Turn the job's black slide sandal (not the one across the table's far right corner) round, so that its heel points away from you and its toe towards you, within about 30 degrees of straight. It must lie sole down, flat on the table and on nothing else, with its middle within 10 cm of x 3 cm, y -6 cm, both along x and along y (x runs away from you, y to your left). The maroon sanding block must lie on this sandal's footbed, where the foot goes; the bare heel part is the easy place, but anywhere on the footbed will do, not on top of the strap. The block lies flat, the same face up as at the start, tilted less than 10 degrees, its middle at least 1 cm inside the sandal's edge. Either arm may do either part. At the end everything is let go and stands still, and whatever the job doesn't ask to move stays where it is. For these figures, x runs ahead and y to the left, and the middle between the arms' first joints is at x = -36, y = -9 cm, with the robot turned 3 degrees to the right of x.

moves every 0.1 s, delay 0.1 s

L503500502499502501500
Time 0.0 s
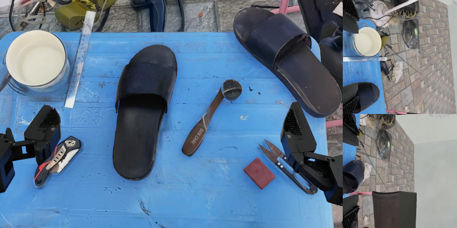C573 R559660311484526595599501516082e576636165 L448660309511557581599502485082e424649190

L506500503497505503500
L513502509494511506500
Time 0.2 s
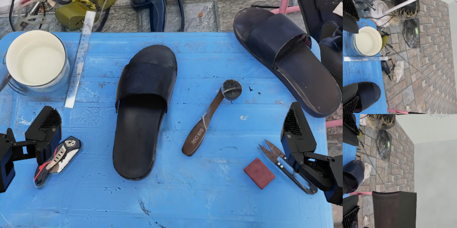C573 R559660311484526595599501516082e576636165 L448661309512559580599503483082e423650193

L519504514493515509500e459494564
L526509520490521513500
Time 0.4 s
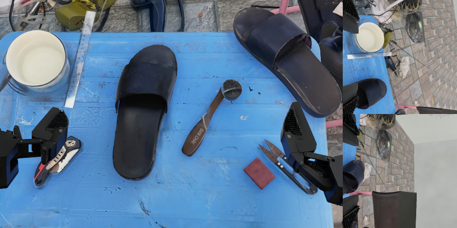C573 R559660311484526595599501516082e576636165 L452662310516564576597506475082e419650202

L532517522486527516500e434453598
L535524524484531518500e450441606
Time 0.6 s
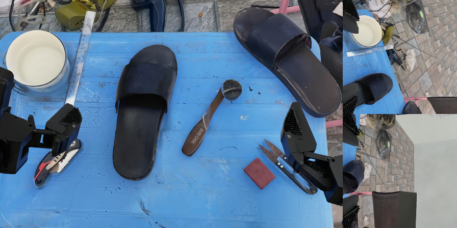C573 R559660311484526595599501516082e576636165 L458665313521571568591512459082e408644218

L534528524484530519500
L536529524484530519500
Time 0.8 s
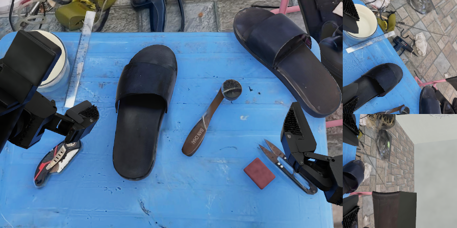C573 R559660311484526595599501516082e576636165 L465670318525581553578516439082e400633239

L534527526485530520500e521436589
L532528527485531521500e535429583
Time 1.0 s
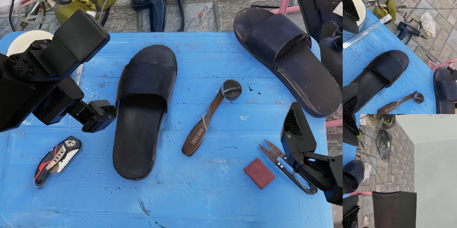C573 R559660311484526595599501516082e576636165 L473677321525589538562515423082e402623256

L532529528485533521500e553424577
L528530528486532522500e567430565
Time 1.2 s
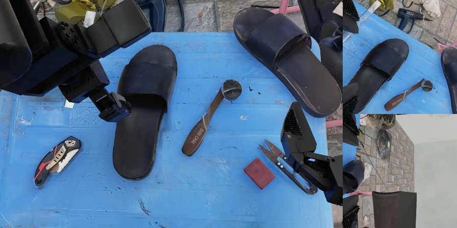C573 R559660311484526595599501516082e576636165 L481682324523594524544512411082e409612270

L522532529487531522500e580442552
L512527527491524519500e572463532
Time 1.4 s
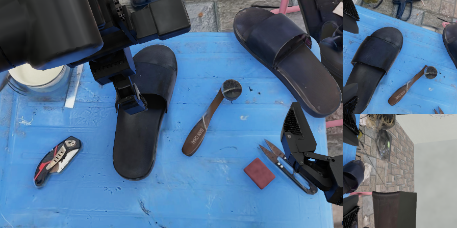C573 R559660311484526595599501516082e576636165 L489688328516598509524506403082e421601281

L504521522495516514500e556484516
L501514512498508508500
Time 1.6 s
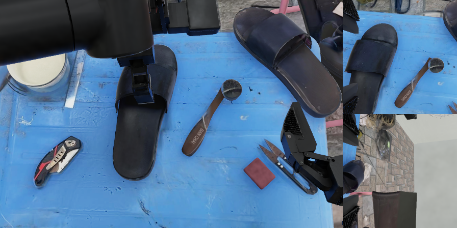C573 R559660311484526595599501516082e576636165 L492693332505600502507501400082e435594287

L500508505499503504500
L499503502
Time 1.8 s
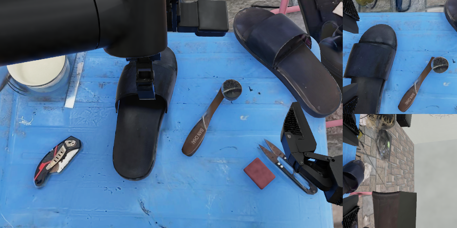C573 R559660311484526595599501516082e576636165 L492696334501600500503500400082e441594288

L500501502
hold
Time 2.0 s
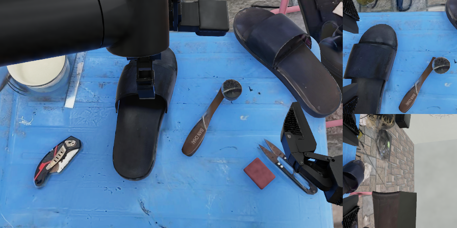C573 R559660311484526595599501516082e576636165 L492696334500600500503500400082e442594288

hold
hold
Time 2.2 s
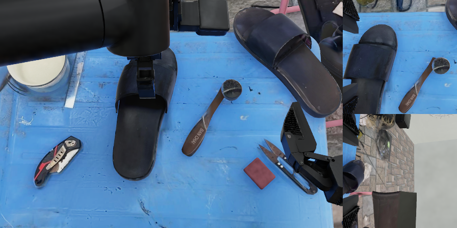C573 R559660311484526595599501516082e576636165 L492696334500600500503500400082e442594288

hold
L500509500
L500518499500498500500
L499525497
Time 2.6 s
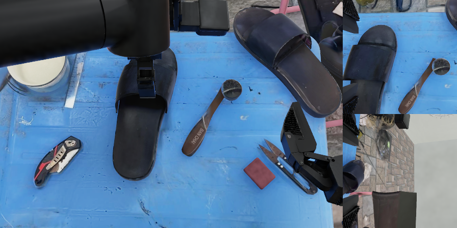C573 R559660311484526595599501516082e576636165 L492698335500600500503500400082e443595288

L500526498
L501525499
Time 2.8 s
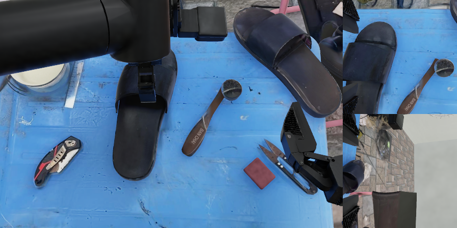C573 R559660311484526595599501516082e576636165 L492703334500600500504500400082e444598287

L500525499e504521495
L500521498e503519495
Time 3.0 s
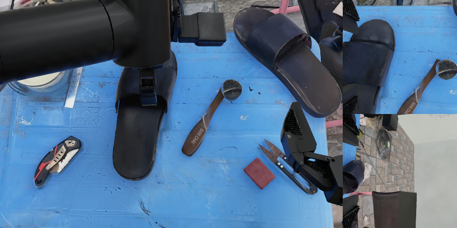C573 R559660311484526595599501516082e576636165 L492708335500600500504500400082e445602286

L501517497
L502510498
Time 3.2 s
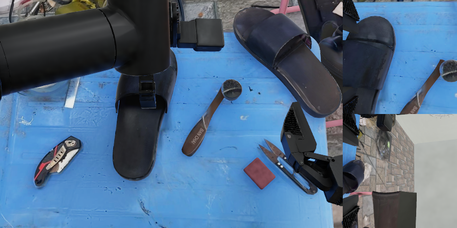C573 R559660311484526595599501516082e576636165 L492712334500600500504500400082e446605285

L500506499
L500503500500500500474
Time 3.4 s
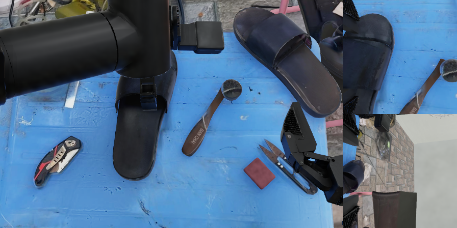C573 R559660311484526595599501516082e576636165 L492713334500600500504500400082e447606285

L500502500501500500474
L500501500501500500477
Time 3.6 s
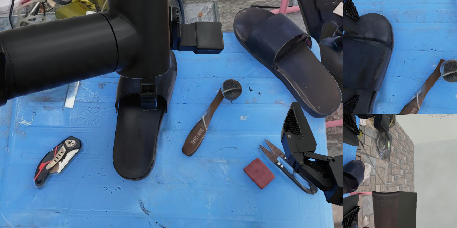C573 R559660311484526595599501516082e576636165 L492714334500600500504500400077e447606285

L500501499500501500484
L500501499500500500484
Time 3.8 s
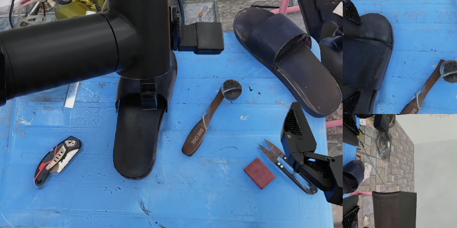C573 R559660311484526595599501516082e576636165 L492713334500600501504501400073e446606285

L500501499500500500484
L500495499
L500489499
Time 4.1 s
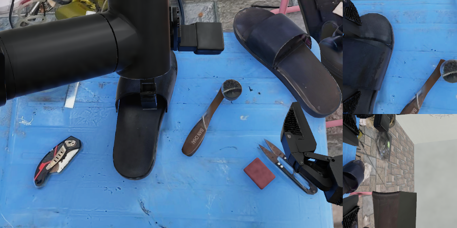C573 R559660311484526595599501516082e576636165 L492713334500600500504500400073e446606285

L501478500
L501469502
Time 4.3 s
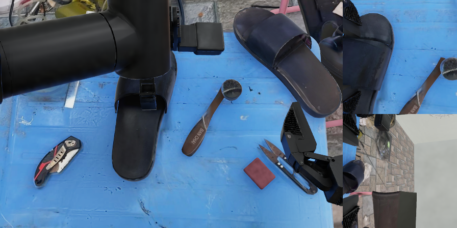C573 R559660311484526595599501516082e576636165 L492711334499600500504500400073e445605285

L502478502e491493502
L501490502e495500499
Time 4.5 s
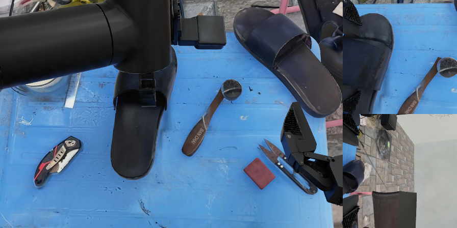C573 R559660311484526595599501516082e576636165 L492706334499600500504500400073e444602286

hold
hold
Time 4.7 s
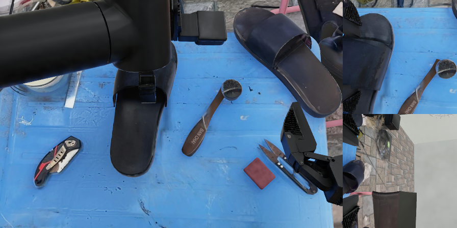C573 R559660311484526595599501516082e576636165 L492704334500600501504501400073e443602286

hold
hold
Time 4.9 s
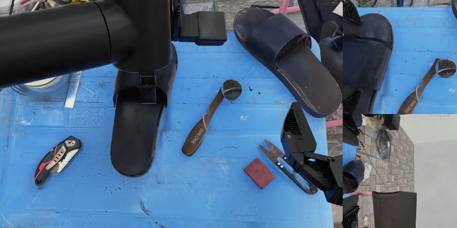C573 R559660311484526595599501516082e576636165 L492704334500600501504501400073e443602286

L502499499500503500490
L503498498500507500490
L506495495500515500490
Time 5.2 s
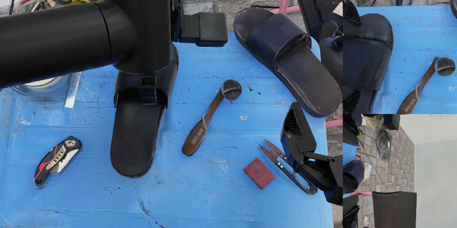C573 R559660311484526595599501516082e576636165 L493704334500600500501500400073e443602286

L507492494500521500490
L510492489500530500490
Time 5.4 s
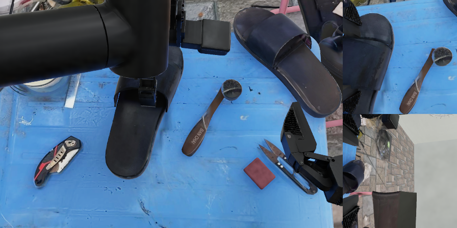C573 R559660311484526595599501516082e576636165 L495703332500600500489500401073e442600287

L510492485501537500490
L509495480501540501490e486488500
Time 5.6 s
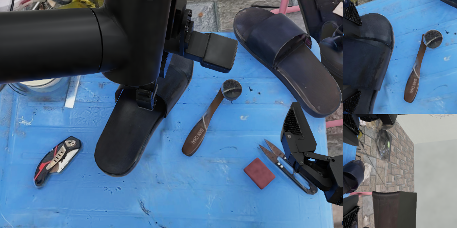C573 R559660311484526595599501516082e576636165 L498702329501600500466500406073e440597287

L507497479501541501490e487492499
L506500476500541500490
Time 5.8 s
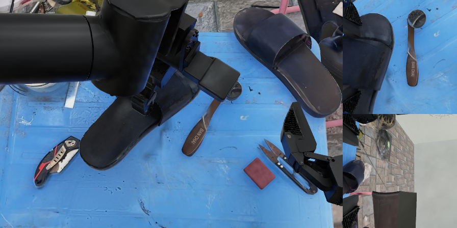C573 R559660311484526595599501516082e576636165 L500701325501600500440500420073e437594287

L503500475500541501490
L498499475501541501490
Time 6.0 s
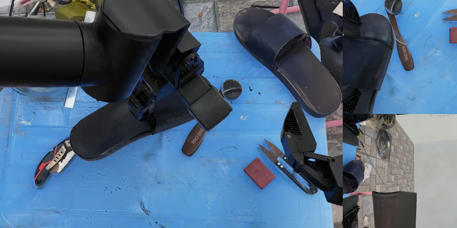C573 R559660311484526595599501516082e576636165 L502701319501600500419501442073e435593287

L497499474501541501490e492492499
L493499475500541500490e492495499
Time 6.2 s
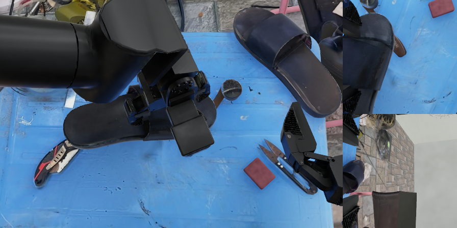C573 R559660311484526595599501516082e576636165 L502701314501600500405501469073e434590287

L492500475500542500490
L489499477500541500490
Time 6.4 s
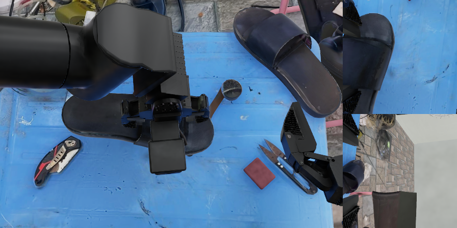C573 R559660311484526595599501516082e576636165 L500701308501600500400501499073e433589287

L488499478500541501490
L485501480501542501490e500495500
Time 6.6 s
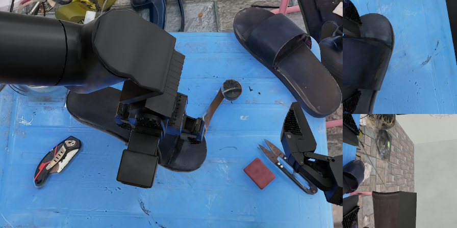C573 R559660311484526595599501516082e576636165 L498701303501600499404501529073e433587287

L483504481501542501490e498499500
L483508484500539500490
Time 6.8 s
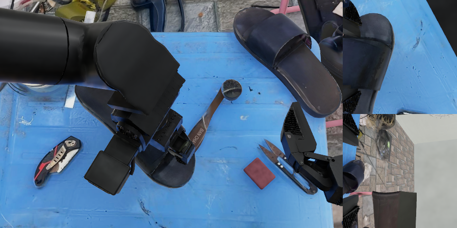C573 R559660311484526595599501516082e576636165 L495702299500600500418500557073e433585288

L483510485499538500490
L484511491500532501490
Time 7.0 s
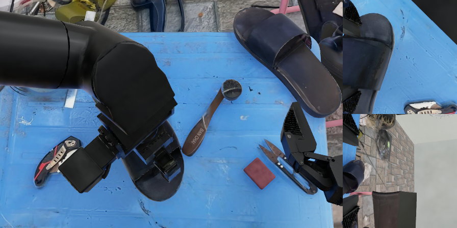C573 R559660311484526595599501516082e576636165 L492704296501600500437501578073e433585288

L486512494500526501490e498507499
L491510496500517500490e496510499
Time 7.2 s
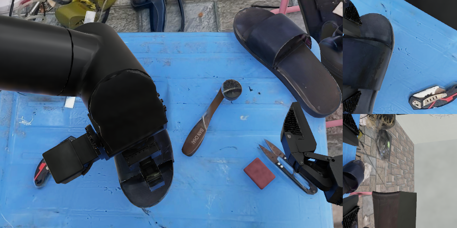C573 R559660311484526595599501516082e576636165 L488706294500600500456500590073e434585288

L495509496500510500490
L499510497500505500490
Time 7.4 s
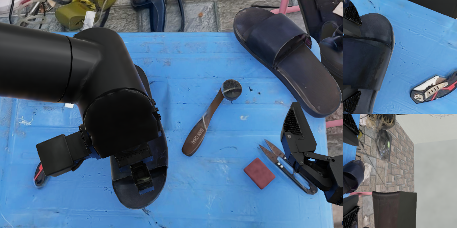C573 R559660311484526595599501516082e576636165 L487708294500600500465500594073e433587287

L499514498
L499512498
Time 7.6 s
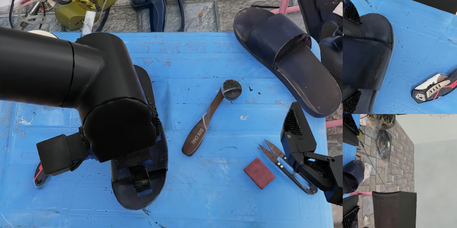C573 R559660311484526595599501516082e576636165 L487710294500600500468500595073e433588287

L499509499e498513498
L500505500499500500514e497512498
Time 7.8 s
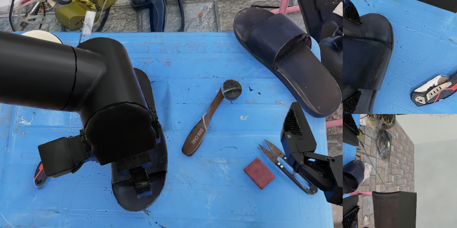C573 R559660311484526595599501516082e576636165 L487712293500600500468500595073e433590287

L500503500499499500511
L500501501500500500509
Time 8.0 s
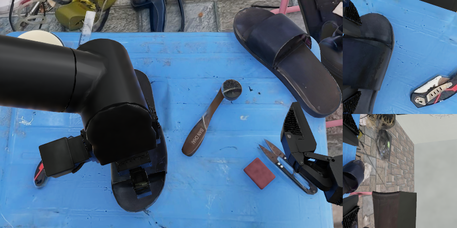C573 R559660311484526595599501516082e576636165 L487713293500600500468500595075e433592287

L499501500500500500506
hold
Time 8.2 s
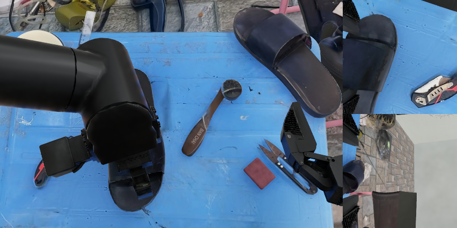C573 R559660311484526595599501516082e576636165 L487713294500600500468500595081e433593287

hold
hold
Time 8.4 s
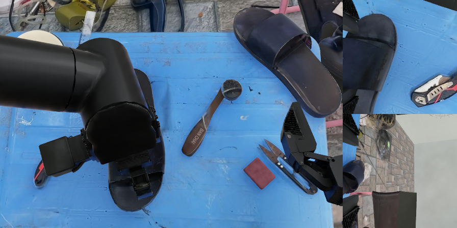C573 R559660311484526595599501516082e576636165 L486713294500600500468500595083e433592287

hold
R499500499499502500492 L500491499
R498500497497504501492 L500483499
R495499493494509503493e504499500 L501469503
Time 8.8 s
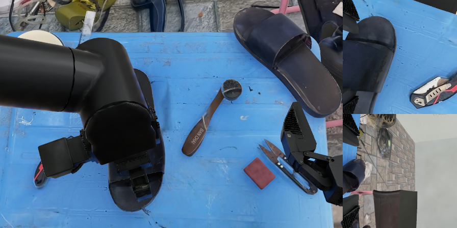C573 R559660311486528595599501514080e575636165 L486712293500600499468501595083e432591287

R494499490491513503500e502502503 L500459503
R487502486488516504500 L494457504
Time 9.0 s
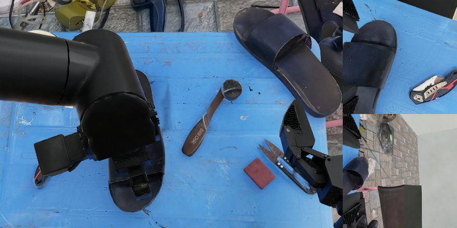C573 R559661309494533594600504505075e575637165 L486705292500600499468501595083e431588287

R485502484486520506500 L486461504
R483511483486521507500e461518517 L470467503e466482488
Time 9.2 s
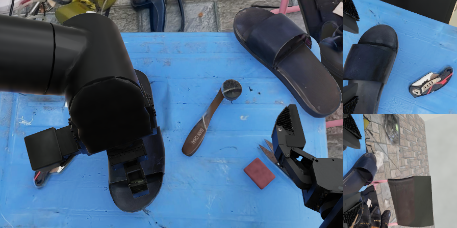C573 R557662306506542590599506491074e570639166 L485697293500600499468501595083e427582286

R484519484486522506500e483519525 L458471502e456485482
R484535483484522505500 L450478502
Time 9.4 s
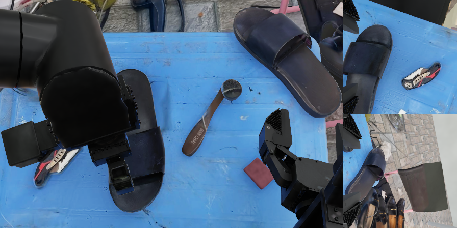C573 R555665302518552584596509473074e563643170 L478691293500600499468501595083e420579284

R484543484484522505500 L449481502
R484548484484521506500e498517530 L449487502
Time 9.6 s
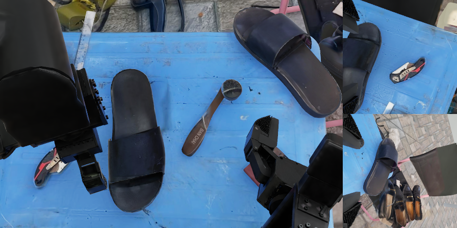C573 R553673298529562573590509456074e561646176 L468687293500600499468501595083e410576279

R486548484485521505500e500516532 L450491501
R489548486487518504500 L463494501
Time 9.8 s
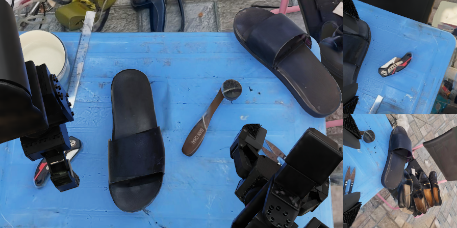C573 R550682294537571560581507441074e560649181 L458685293501600499468501595083e402575273

R488548488488515503500 L476496501
R492543490491511502500e499507517 L490498500
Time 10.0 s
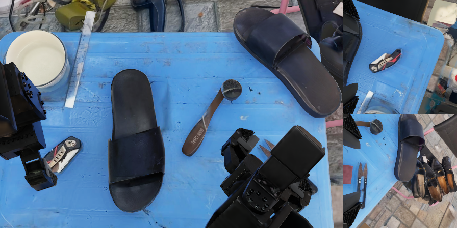C573 R548692292542577548572504431074e559652186 L451684294500600499468501595083e397574269

R494538495495506501500 L496499500
R499527496497503500500
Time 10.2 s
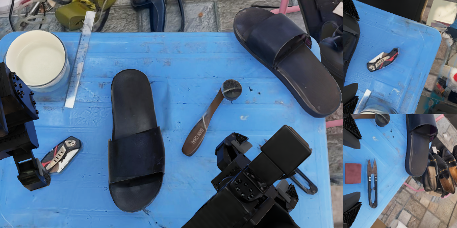C573 R546700290543580541567502426074e559653189 L449684294500600499468501595083e395574267

R499517498
R500506500e509502506
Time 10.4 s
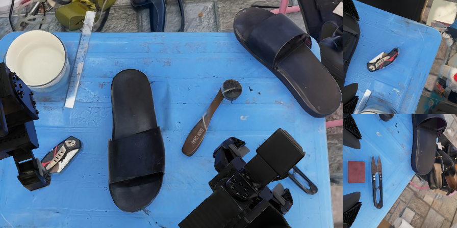C573 R546705289544581539566501425074e559653190 L449684294500600500468501595083e395574267

Re509502505
hold
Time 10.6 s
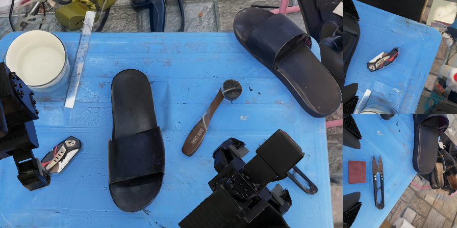C573 R546707290544581539566501425074e560653190 L449683294500600500468500595083e395574267

hold
hold
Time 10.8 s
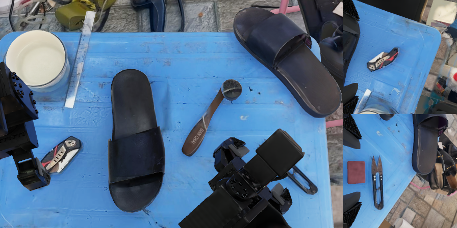C573 R546706290544581539566501425074e561653191 L449683294500600500468500595083e395574267

hold
R500511497
R500522496500498500500
R500528495
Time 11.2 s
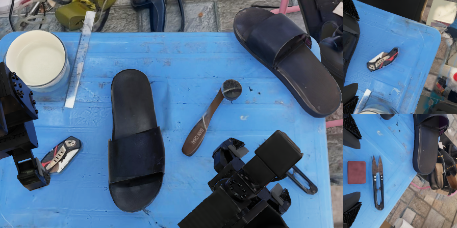C573 R546709290544581540566501425074e561653191 L449683294500600500468500595083e395574267

R501527497e510502506
R500523498e511503509
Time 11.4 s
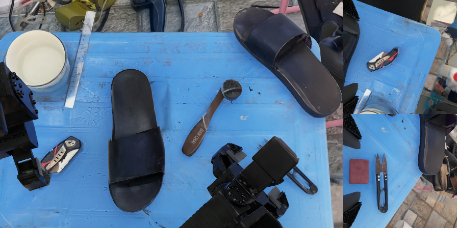C573 R546714289543581540567501426074e562653190 L449683294500600500468500595083e395574267

R501518501
R499511500
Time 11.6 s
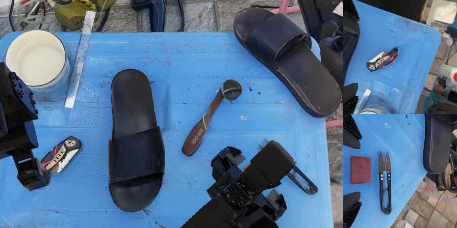C573 R546719288543581540567500426074e564654192 L449683294500600500468500595083e395574267

R500507500
R500503501500500500464e507501506
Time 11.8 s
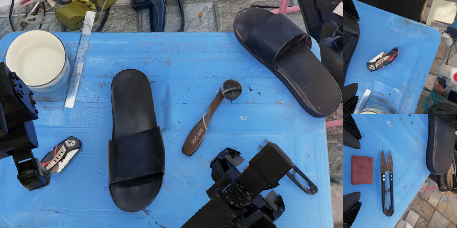C573 R546721288543581539567500426074e564654192 L449683294500600500468500595083e395574267

R500501501500501500464e507501506
R501499501501500499469
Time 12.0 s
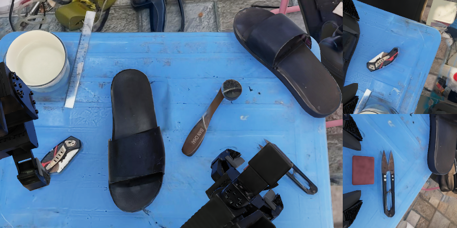C573 R546721288543581539567500426062e565654193 L449683294500600500468500595083e395574267

R499500500500500500485
R500500500500500500494
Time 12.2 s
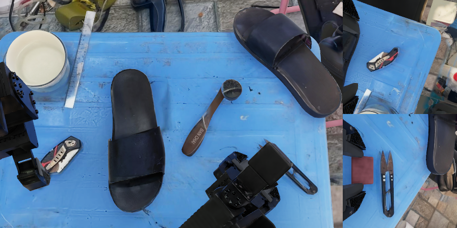C573 R546721288544581540567500426045e566654194 L449683294500600500468500595083e395574267

R500500500500500500494
R500500500500500500494
R501493500500500500504
R501486500
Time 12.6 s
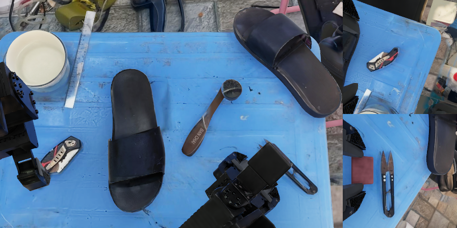C573 R546721288544581539567500426045e566654194 L449683294500600500468500595083e395574267

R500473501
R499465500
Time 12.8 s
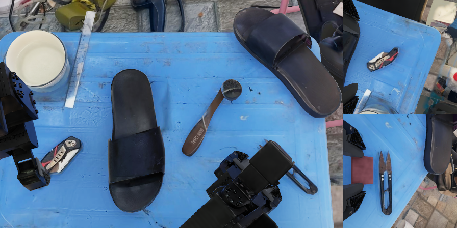C573 R546718288544581539567500426045e567654194 L449683294500600500468500595083e395574267

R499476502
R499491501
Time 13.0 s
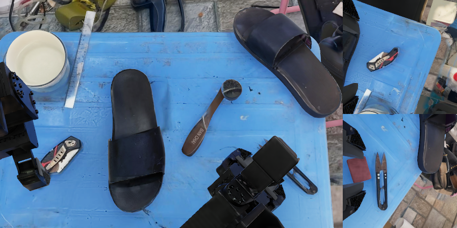C573 R546711288544581539567500425042e567654194 L449683294500600500468500595083e395574267

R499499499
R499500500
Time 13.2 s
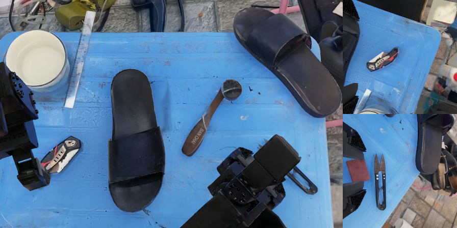C573 R546710289544581539567500426040e567654194 L449683294500600500468500595083e395574267

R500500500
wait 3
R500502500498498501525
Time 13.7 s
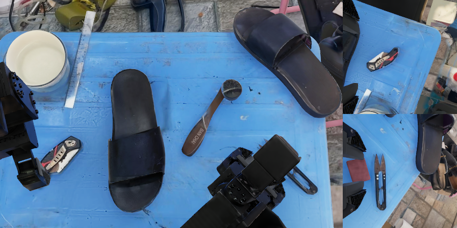C573 R546710289544581539567500426040e567654194 L449683294500600500468500595083e395574267

R500504500497495503525
R502506502495492505520
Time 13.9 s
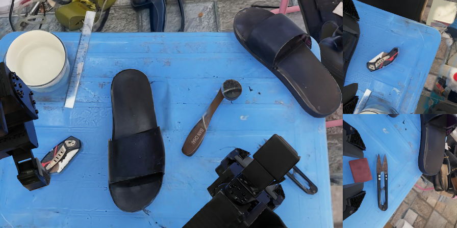C573 R545711288541582539569500427050e569654194 L449683294500600500468500595083e395574267

R502508502493490506508
R504504504495493504500
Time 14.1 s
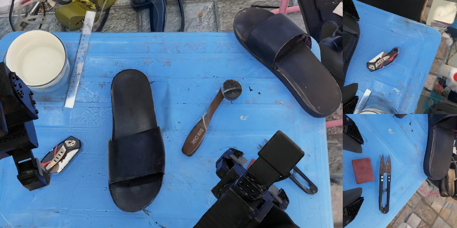C573 R545713287535586537574499432063e572654194 L449683294500600500468500595083e395574267

R503503504496494503500
R501505503495492504500
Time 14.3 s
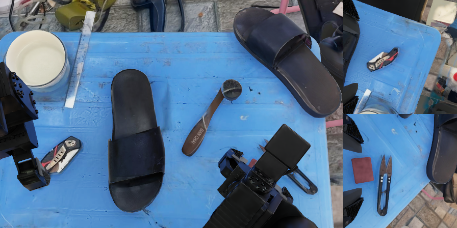C573 R545714288530589535577499436064e575653196 L449683294500600500468500595083e395574267

R503506503495491505500
R504503504498495503500
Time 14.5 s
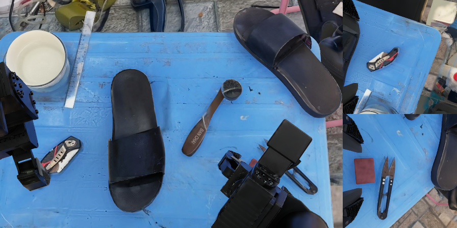C573 R545716287525591533581499441064e577653197 L449683294500600500468500595083e395574267

R503502503498497502500
R500504501497495503500
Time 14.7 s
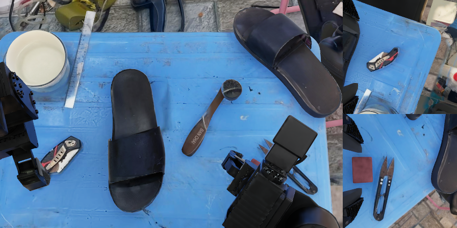C573 R546716288522592532583500444064e580653198 L449683294500600500468500595083e395574267

R503502503498497501500
R503501502
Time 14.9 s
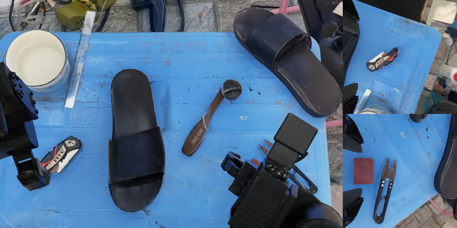C573 R546717288519593531585500447064e581653200 L449683294500600500468500595083e395574267

Re504499503
hold
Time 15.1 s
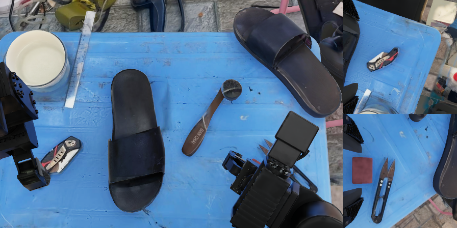C573 R546717288519593530585500447064e581653200 L449683294500600500468500595083e395574267

hold
hold
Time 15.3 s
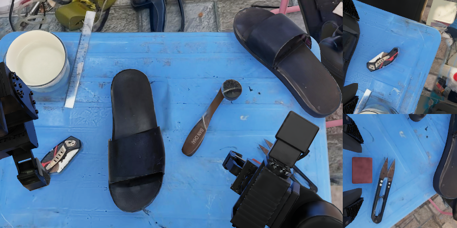C573 R546717288519593531585500447064e582653200 L449683294500600500468500595083e395574267

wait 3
R500503500
R500506500
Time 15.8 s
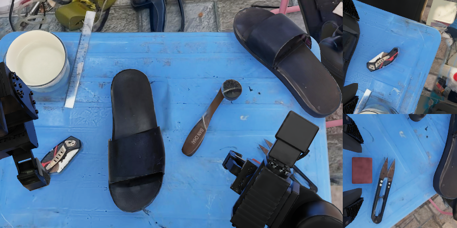C573 R546717288519593530585500447064e582653201 L449683294500600500468500595083e395574267

R499506501
R499506501
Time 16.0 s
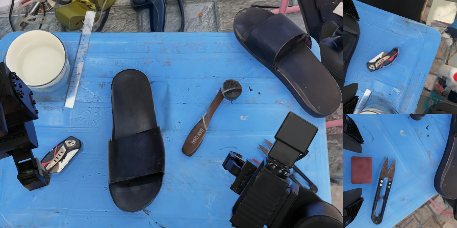C573 R546719288519593530585500447064e582653201 L449683294500600500468500595083e395574267

R499507501
R499506500
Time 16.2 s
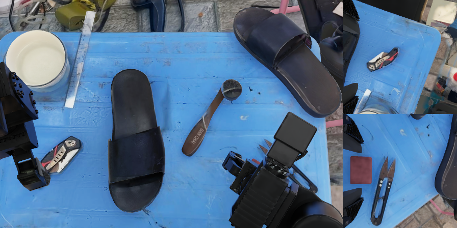C573 R546720289519593530585500447064e582653201 L449683294500600500468500595083e395574267

R499504500
R499504500
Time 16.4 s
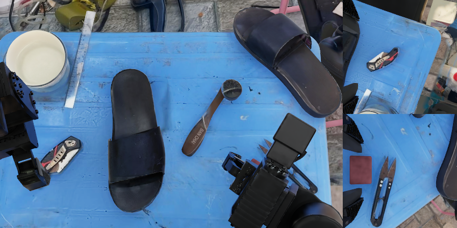C573 R546721288519593530585500447064e582653201 L449683294500600500468500595083e395574267

R499504500
R499503500
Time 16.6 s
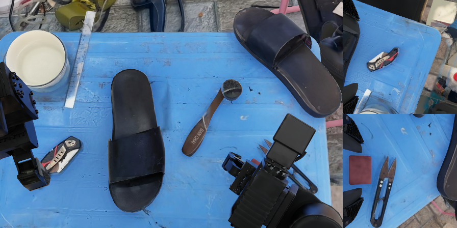C573 R546722288519593530585500447064e582653201 L449683294500600500468500595083e395574267

R499502500e505499502
R499502500e505499502
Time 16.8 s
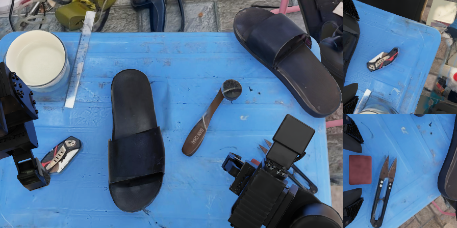C573 R546722288519593530585500447064e582653201 L449683294500600500468500595083e395574267

hold
R499502500
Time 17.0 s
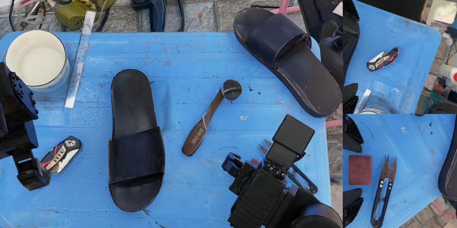C573 R546722288519593530585500447064e583653201 L449683294500600500468500595083e395574267

hold
R499502500
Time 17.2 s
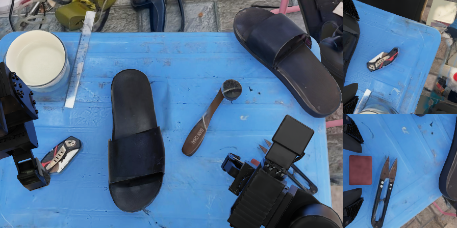C573 R546723288519593530585500447064e583653201 L449683294500600500468500595083e395574267

hold
R499502501
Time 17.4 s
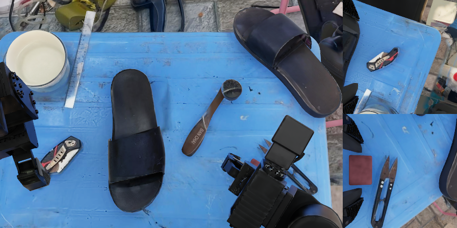C573 R546723288519593530585500447064e583653201 L449683294500600500468500595083e395574267

R500502500
R500500500
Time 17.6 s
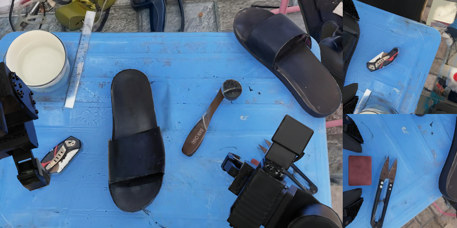C573 R546723289519593531585500447064e583653201 L449683294500600500468500595083e395574267

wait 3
R500498499
R500496498
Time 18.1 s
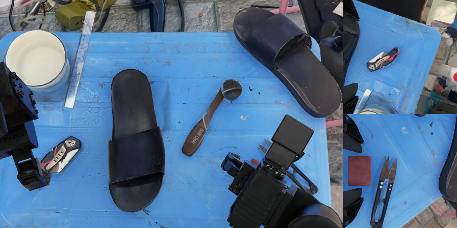C573 R546723289519593530585500447064e583653201 L449683294500600500468500595083e395574267

R500497499500499500478
R500499500500499500478
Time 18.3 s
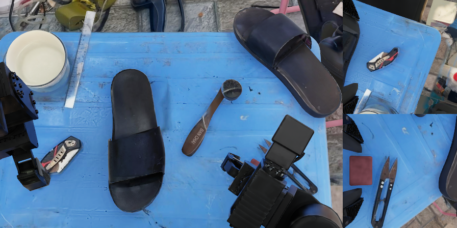C573 R546722288519593530585500447062e583653201 L449683294500600500468500595083e395574267

R501499501501500500482
R502500500500500500492
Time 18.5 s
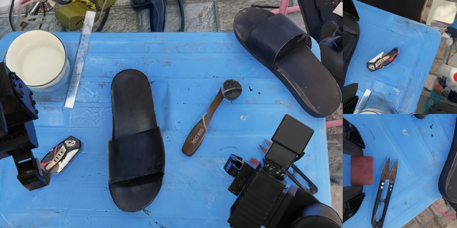C573 R545722289518593531585501447048e583653201 L449683294500600500468500595083e395574267

R502502498
R501502499
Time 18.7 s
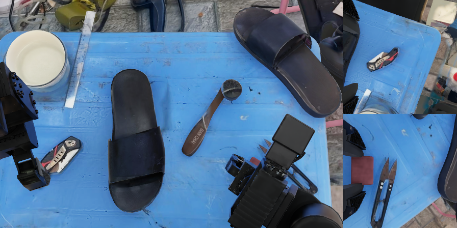C573 R545722289518593531585501447045e583653201 L449683294500600500468500595083e395574267

R501502499
R501502499500500499507
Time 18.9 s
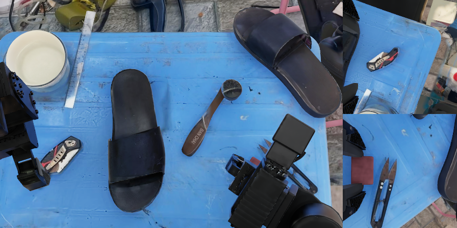C573 R545722289518593531585501447045e583653201 L449683294500600500468500595083e395574267

R501502499
R501501498
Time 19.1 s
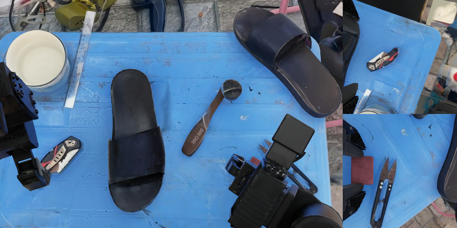C573 R546722289519593531585501447045e583653201 L449683294500600500468500595083e395574267

R501502498
R501502498
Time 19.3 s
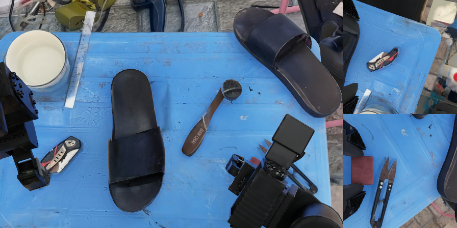C573 R546722289519593531585501447045e583653201 L449683294500600500468500595083e395574267

R501502498
R501501498
R501501498
R500500499499500500504
R500499500
R500497500
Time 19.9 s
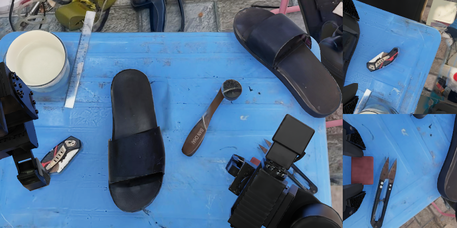C573 R546722289519593531585500447045e583653201 L449683294500600500468500595083e395574267

R500494501
R499488502
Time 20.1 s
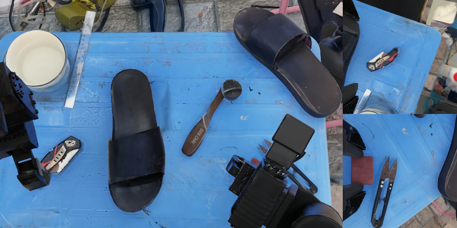C573 R546721288519594530585500447045e583653202 L449683294500600500468500595083e395574267

R499482502
R499474503
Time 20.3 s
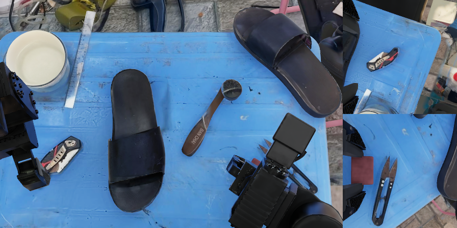C573 R546719288519594529585499447045e583653202 L449683294500600500468500595083e395574267

R499469503
R499479504
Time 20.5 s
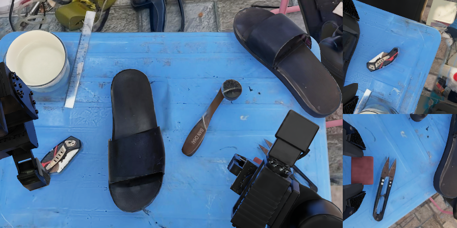C573 R546714288519593530585499448045e580653200 L449683294500600500468500595083e395574267

R502494500e490500493
R505499502e509499502
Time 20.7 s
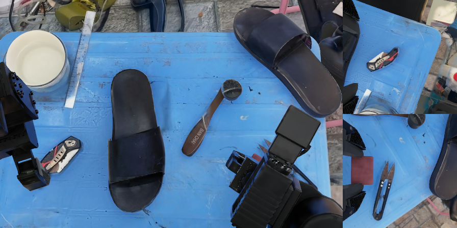C573 R545711288518594530585500448045e572654197 L449683294500600500468500595083e395574267

R500498501e508499502
R499498502e507499502
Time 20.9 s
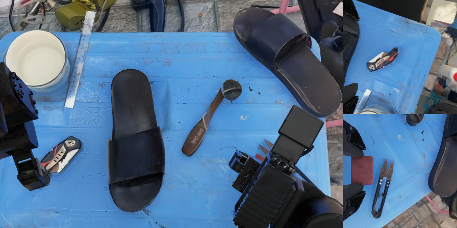C573 R546711288519594530585500447045e572654197 L449683294500600500468500595083e395574267

R499498502e507499502
R500498501e509499502
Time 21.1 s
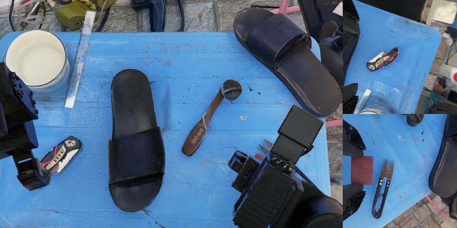C573 R546711288519594530585500447045e572654197 L449683294500600500468500595083e395574267

Re509499502
Re510499502
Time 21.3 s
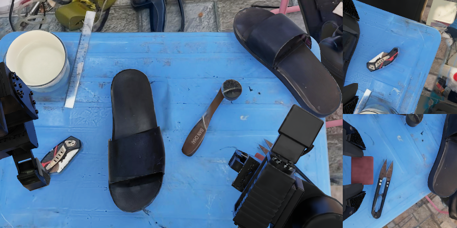C573 R546711289519593530585500447045e572654197 L449683294500600500468500595083e395574267

Re510499502
Re510499502
R497500503
R494499506500499500500
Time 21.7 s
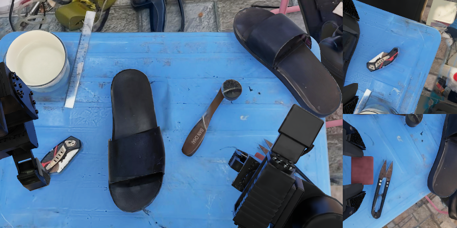C573 R545710289519593530585500447045e571654197 L449683294500600500468500595083e395574267

R485498514500497500500e482504512
R480498520500496500500e476505519
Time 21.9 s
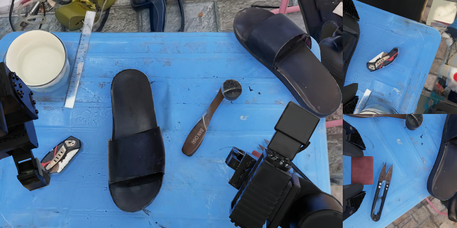C573 R544710290519593531586500449045e567655198 L449683294500600500468500595083e395574267

R469499528500494501500e480505529
R464499533500493500500e491504537
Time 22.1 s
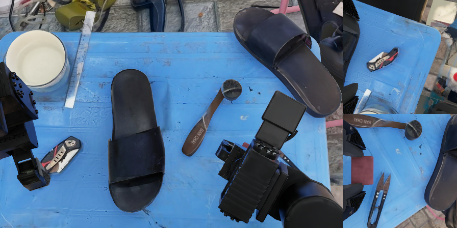C573 R539710295517593531587500451045e561656203 L449683294500600500468500595083e395574267

R456499535500491500500
R453498535499491500500
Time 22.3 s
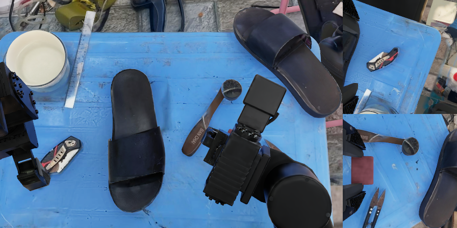C573 R532710302515593533590501456045e560657210 L449683294500600500468500595083e395574267

R453498533499491500500
R453499531499491499500
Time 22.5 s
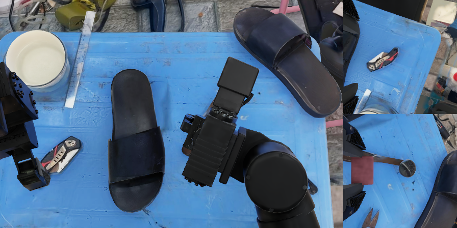C573 R522710309512593534593502462045e559657220 L449683294500600500468500595083e395574267

R453500528499490498500
R454501526499490499500
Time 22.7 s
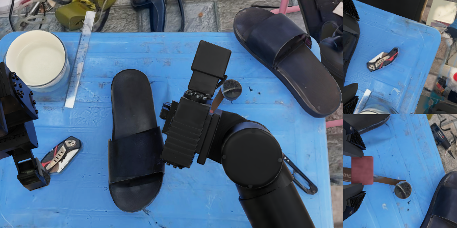C573 R513709315510593535595501468045e558655230 L449683294500600500468500595083e395574267

R455502523500491499500
R456503521500491499500
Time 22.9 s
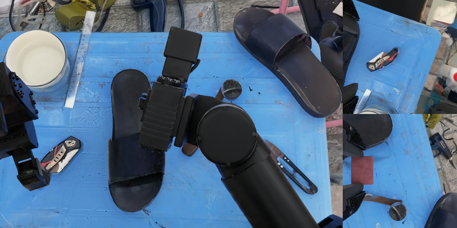C573 R503710320508594535597501474045e556652240 L449683294500600500468500595083e395574267

R460503516500491499500
R466503515501492498500
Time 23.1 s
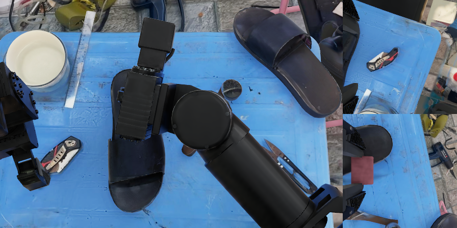C573 R494710323505594534598502480045e555648249 L449683294500600500468500595083e395574267

R474504510501494498500
R482504509501495498500
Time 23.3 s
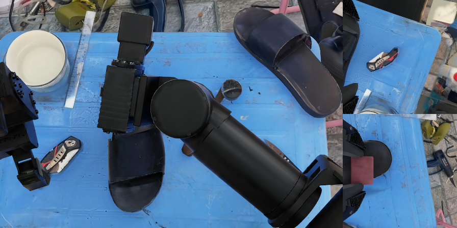C573 R487711325504594535599502485045e554644257 L449683294500600500468500595083e395574267

R490504505501497499500
R497503505
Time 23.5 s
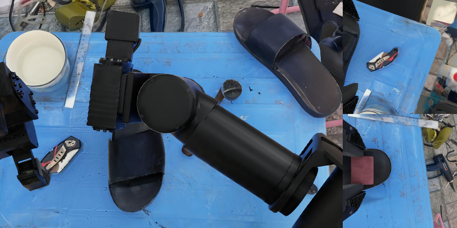C573 R484711327503594535599501488045e553640261 L449683294500600500468500595083e395574267

R499508501e501493508
R500511501
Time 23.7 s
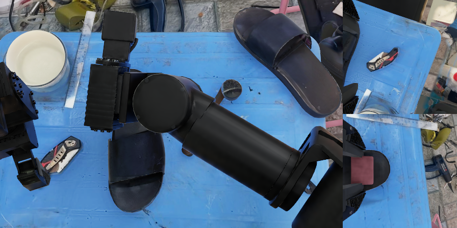C573 R482712327503593535599501489045e553639263 L449683294500600500468500595083e395574267

R503510502
R502507501
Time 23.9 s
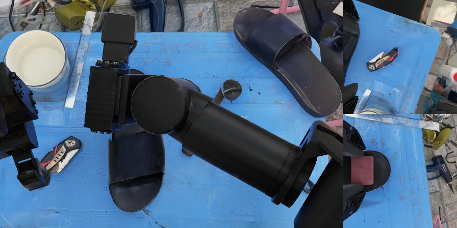C573 R483714327503593536599501489045e553638264 L449683294500600500468500595083e395574267

R500503501500500500523
R500502501500500500523e503493508
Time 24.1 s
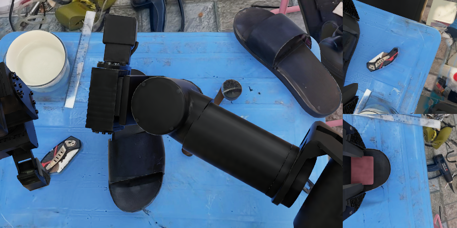C573 R483715327504593536599500489047e553638264 L449683294500600500468500595083e395574267

R500501501500500500518e503493508
R503500503501499499508
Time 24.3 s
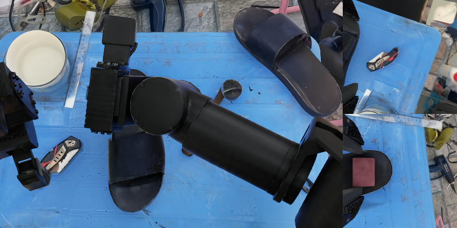C573 R482716327503594535599501489063e553637265 L449683294500600500468500595083e395574267

hold
hold
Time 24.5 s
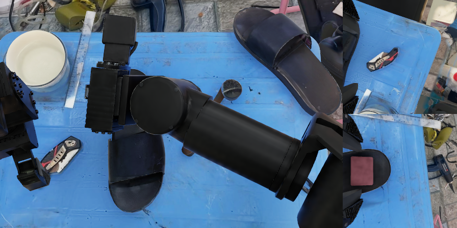C573 R483716327503593536599500489067e553636266 L449683294500600500468500595083e395574267

hold
hold
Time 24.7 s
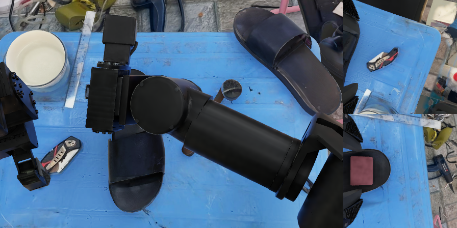C573 R483716327503593536599500489067e554636266 L449683294500600500468500595083e395574267

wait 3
R500493500
R500486500
R499472501
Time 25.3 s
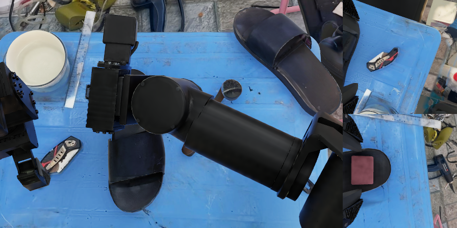C573 R483714327503593535599500489067e554636266 L449683294500600500468500595083e395574267

R499462501
R508460501501500501516e520488513
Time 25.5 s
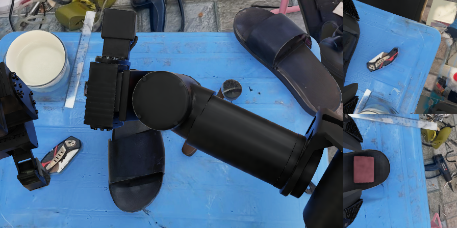C573 R483709327504594535599500489067e556635267 L449683294500600500468500595083e395574267

R518465500501500501516e529487514
R533473501502499499513
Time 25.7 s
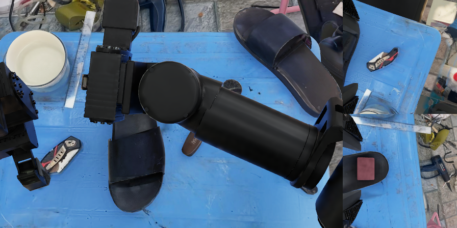C573 R486701327503594535599501489073e560633269 L449683294500600500468500595083e395574267

R538477498501499500506
R535485498
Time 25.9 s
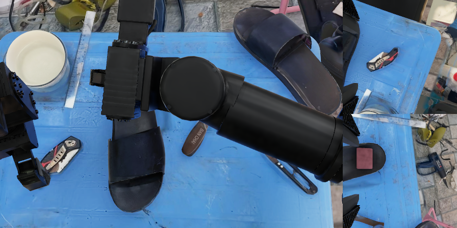C573 R496695327504593536599500489083e570632270 L449683294500600500468500595083e395574267

R525490498e529489504
R511496497e515490505
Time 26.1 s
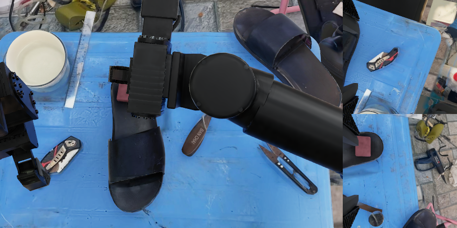C573 R500693326503593535599501489083e575631270 L449683294500600500468500595083e395574267

R504497501
R498499499
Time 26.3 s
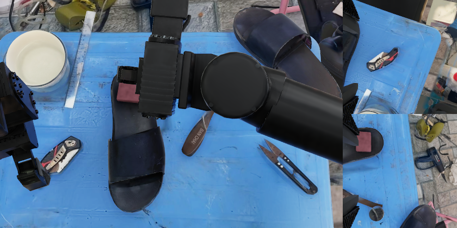C573 R502693326503593536599501489083e578629271 L449683294500600500468500595083e395574267

hold
hold
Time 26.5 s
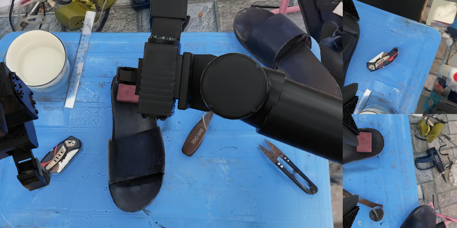C573 R502693326503593536599501489083e578629271 L449683294500600500468500595083e395574267

hold
hold
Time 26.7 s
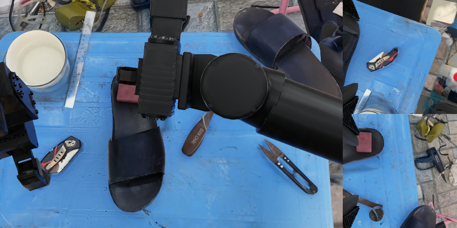C573 R502693326503593536599501489083e578629271 L449683294500600500468500595083e395574267

hold
hold
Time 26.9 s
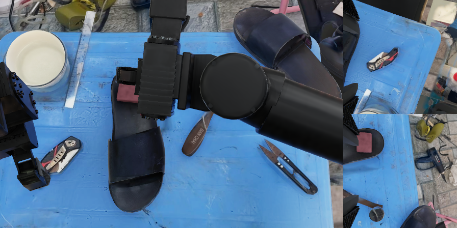C573 R502693326503593536599501489083e578629271 L449683294500600500468500595083e395574267

hold
hold
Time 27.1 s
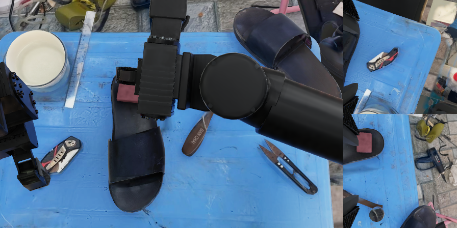C573 R502693326503593536599501489083e578629271 L449683294500600500468500595083e395574267

hold
hold
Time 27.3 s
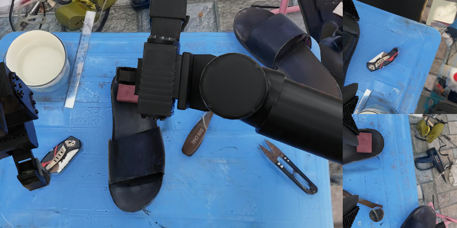C573 R502693326503593536599501489083e578629271 L449683294500600500468500595083e395574267

hold
hold
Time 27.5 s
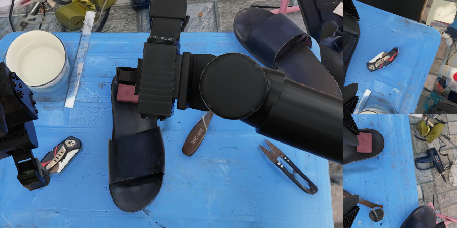C573 R502693326503593536599501489083e578629271 L449683294500600500468500595083e395574267

done
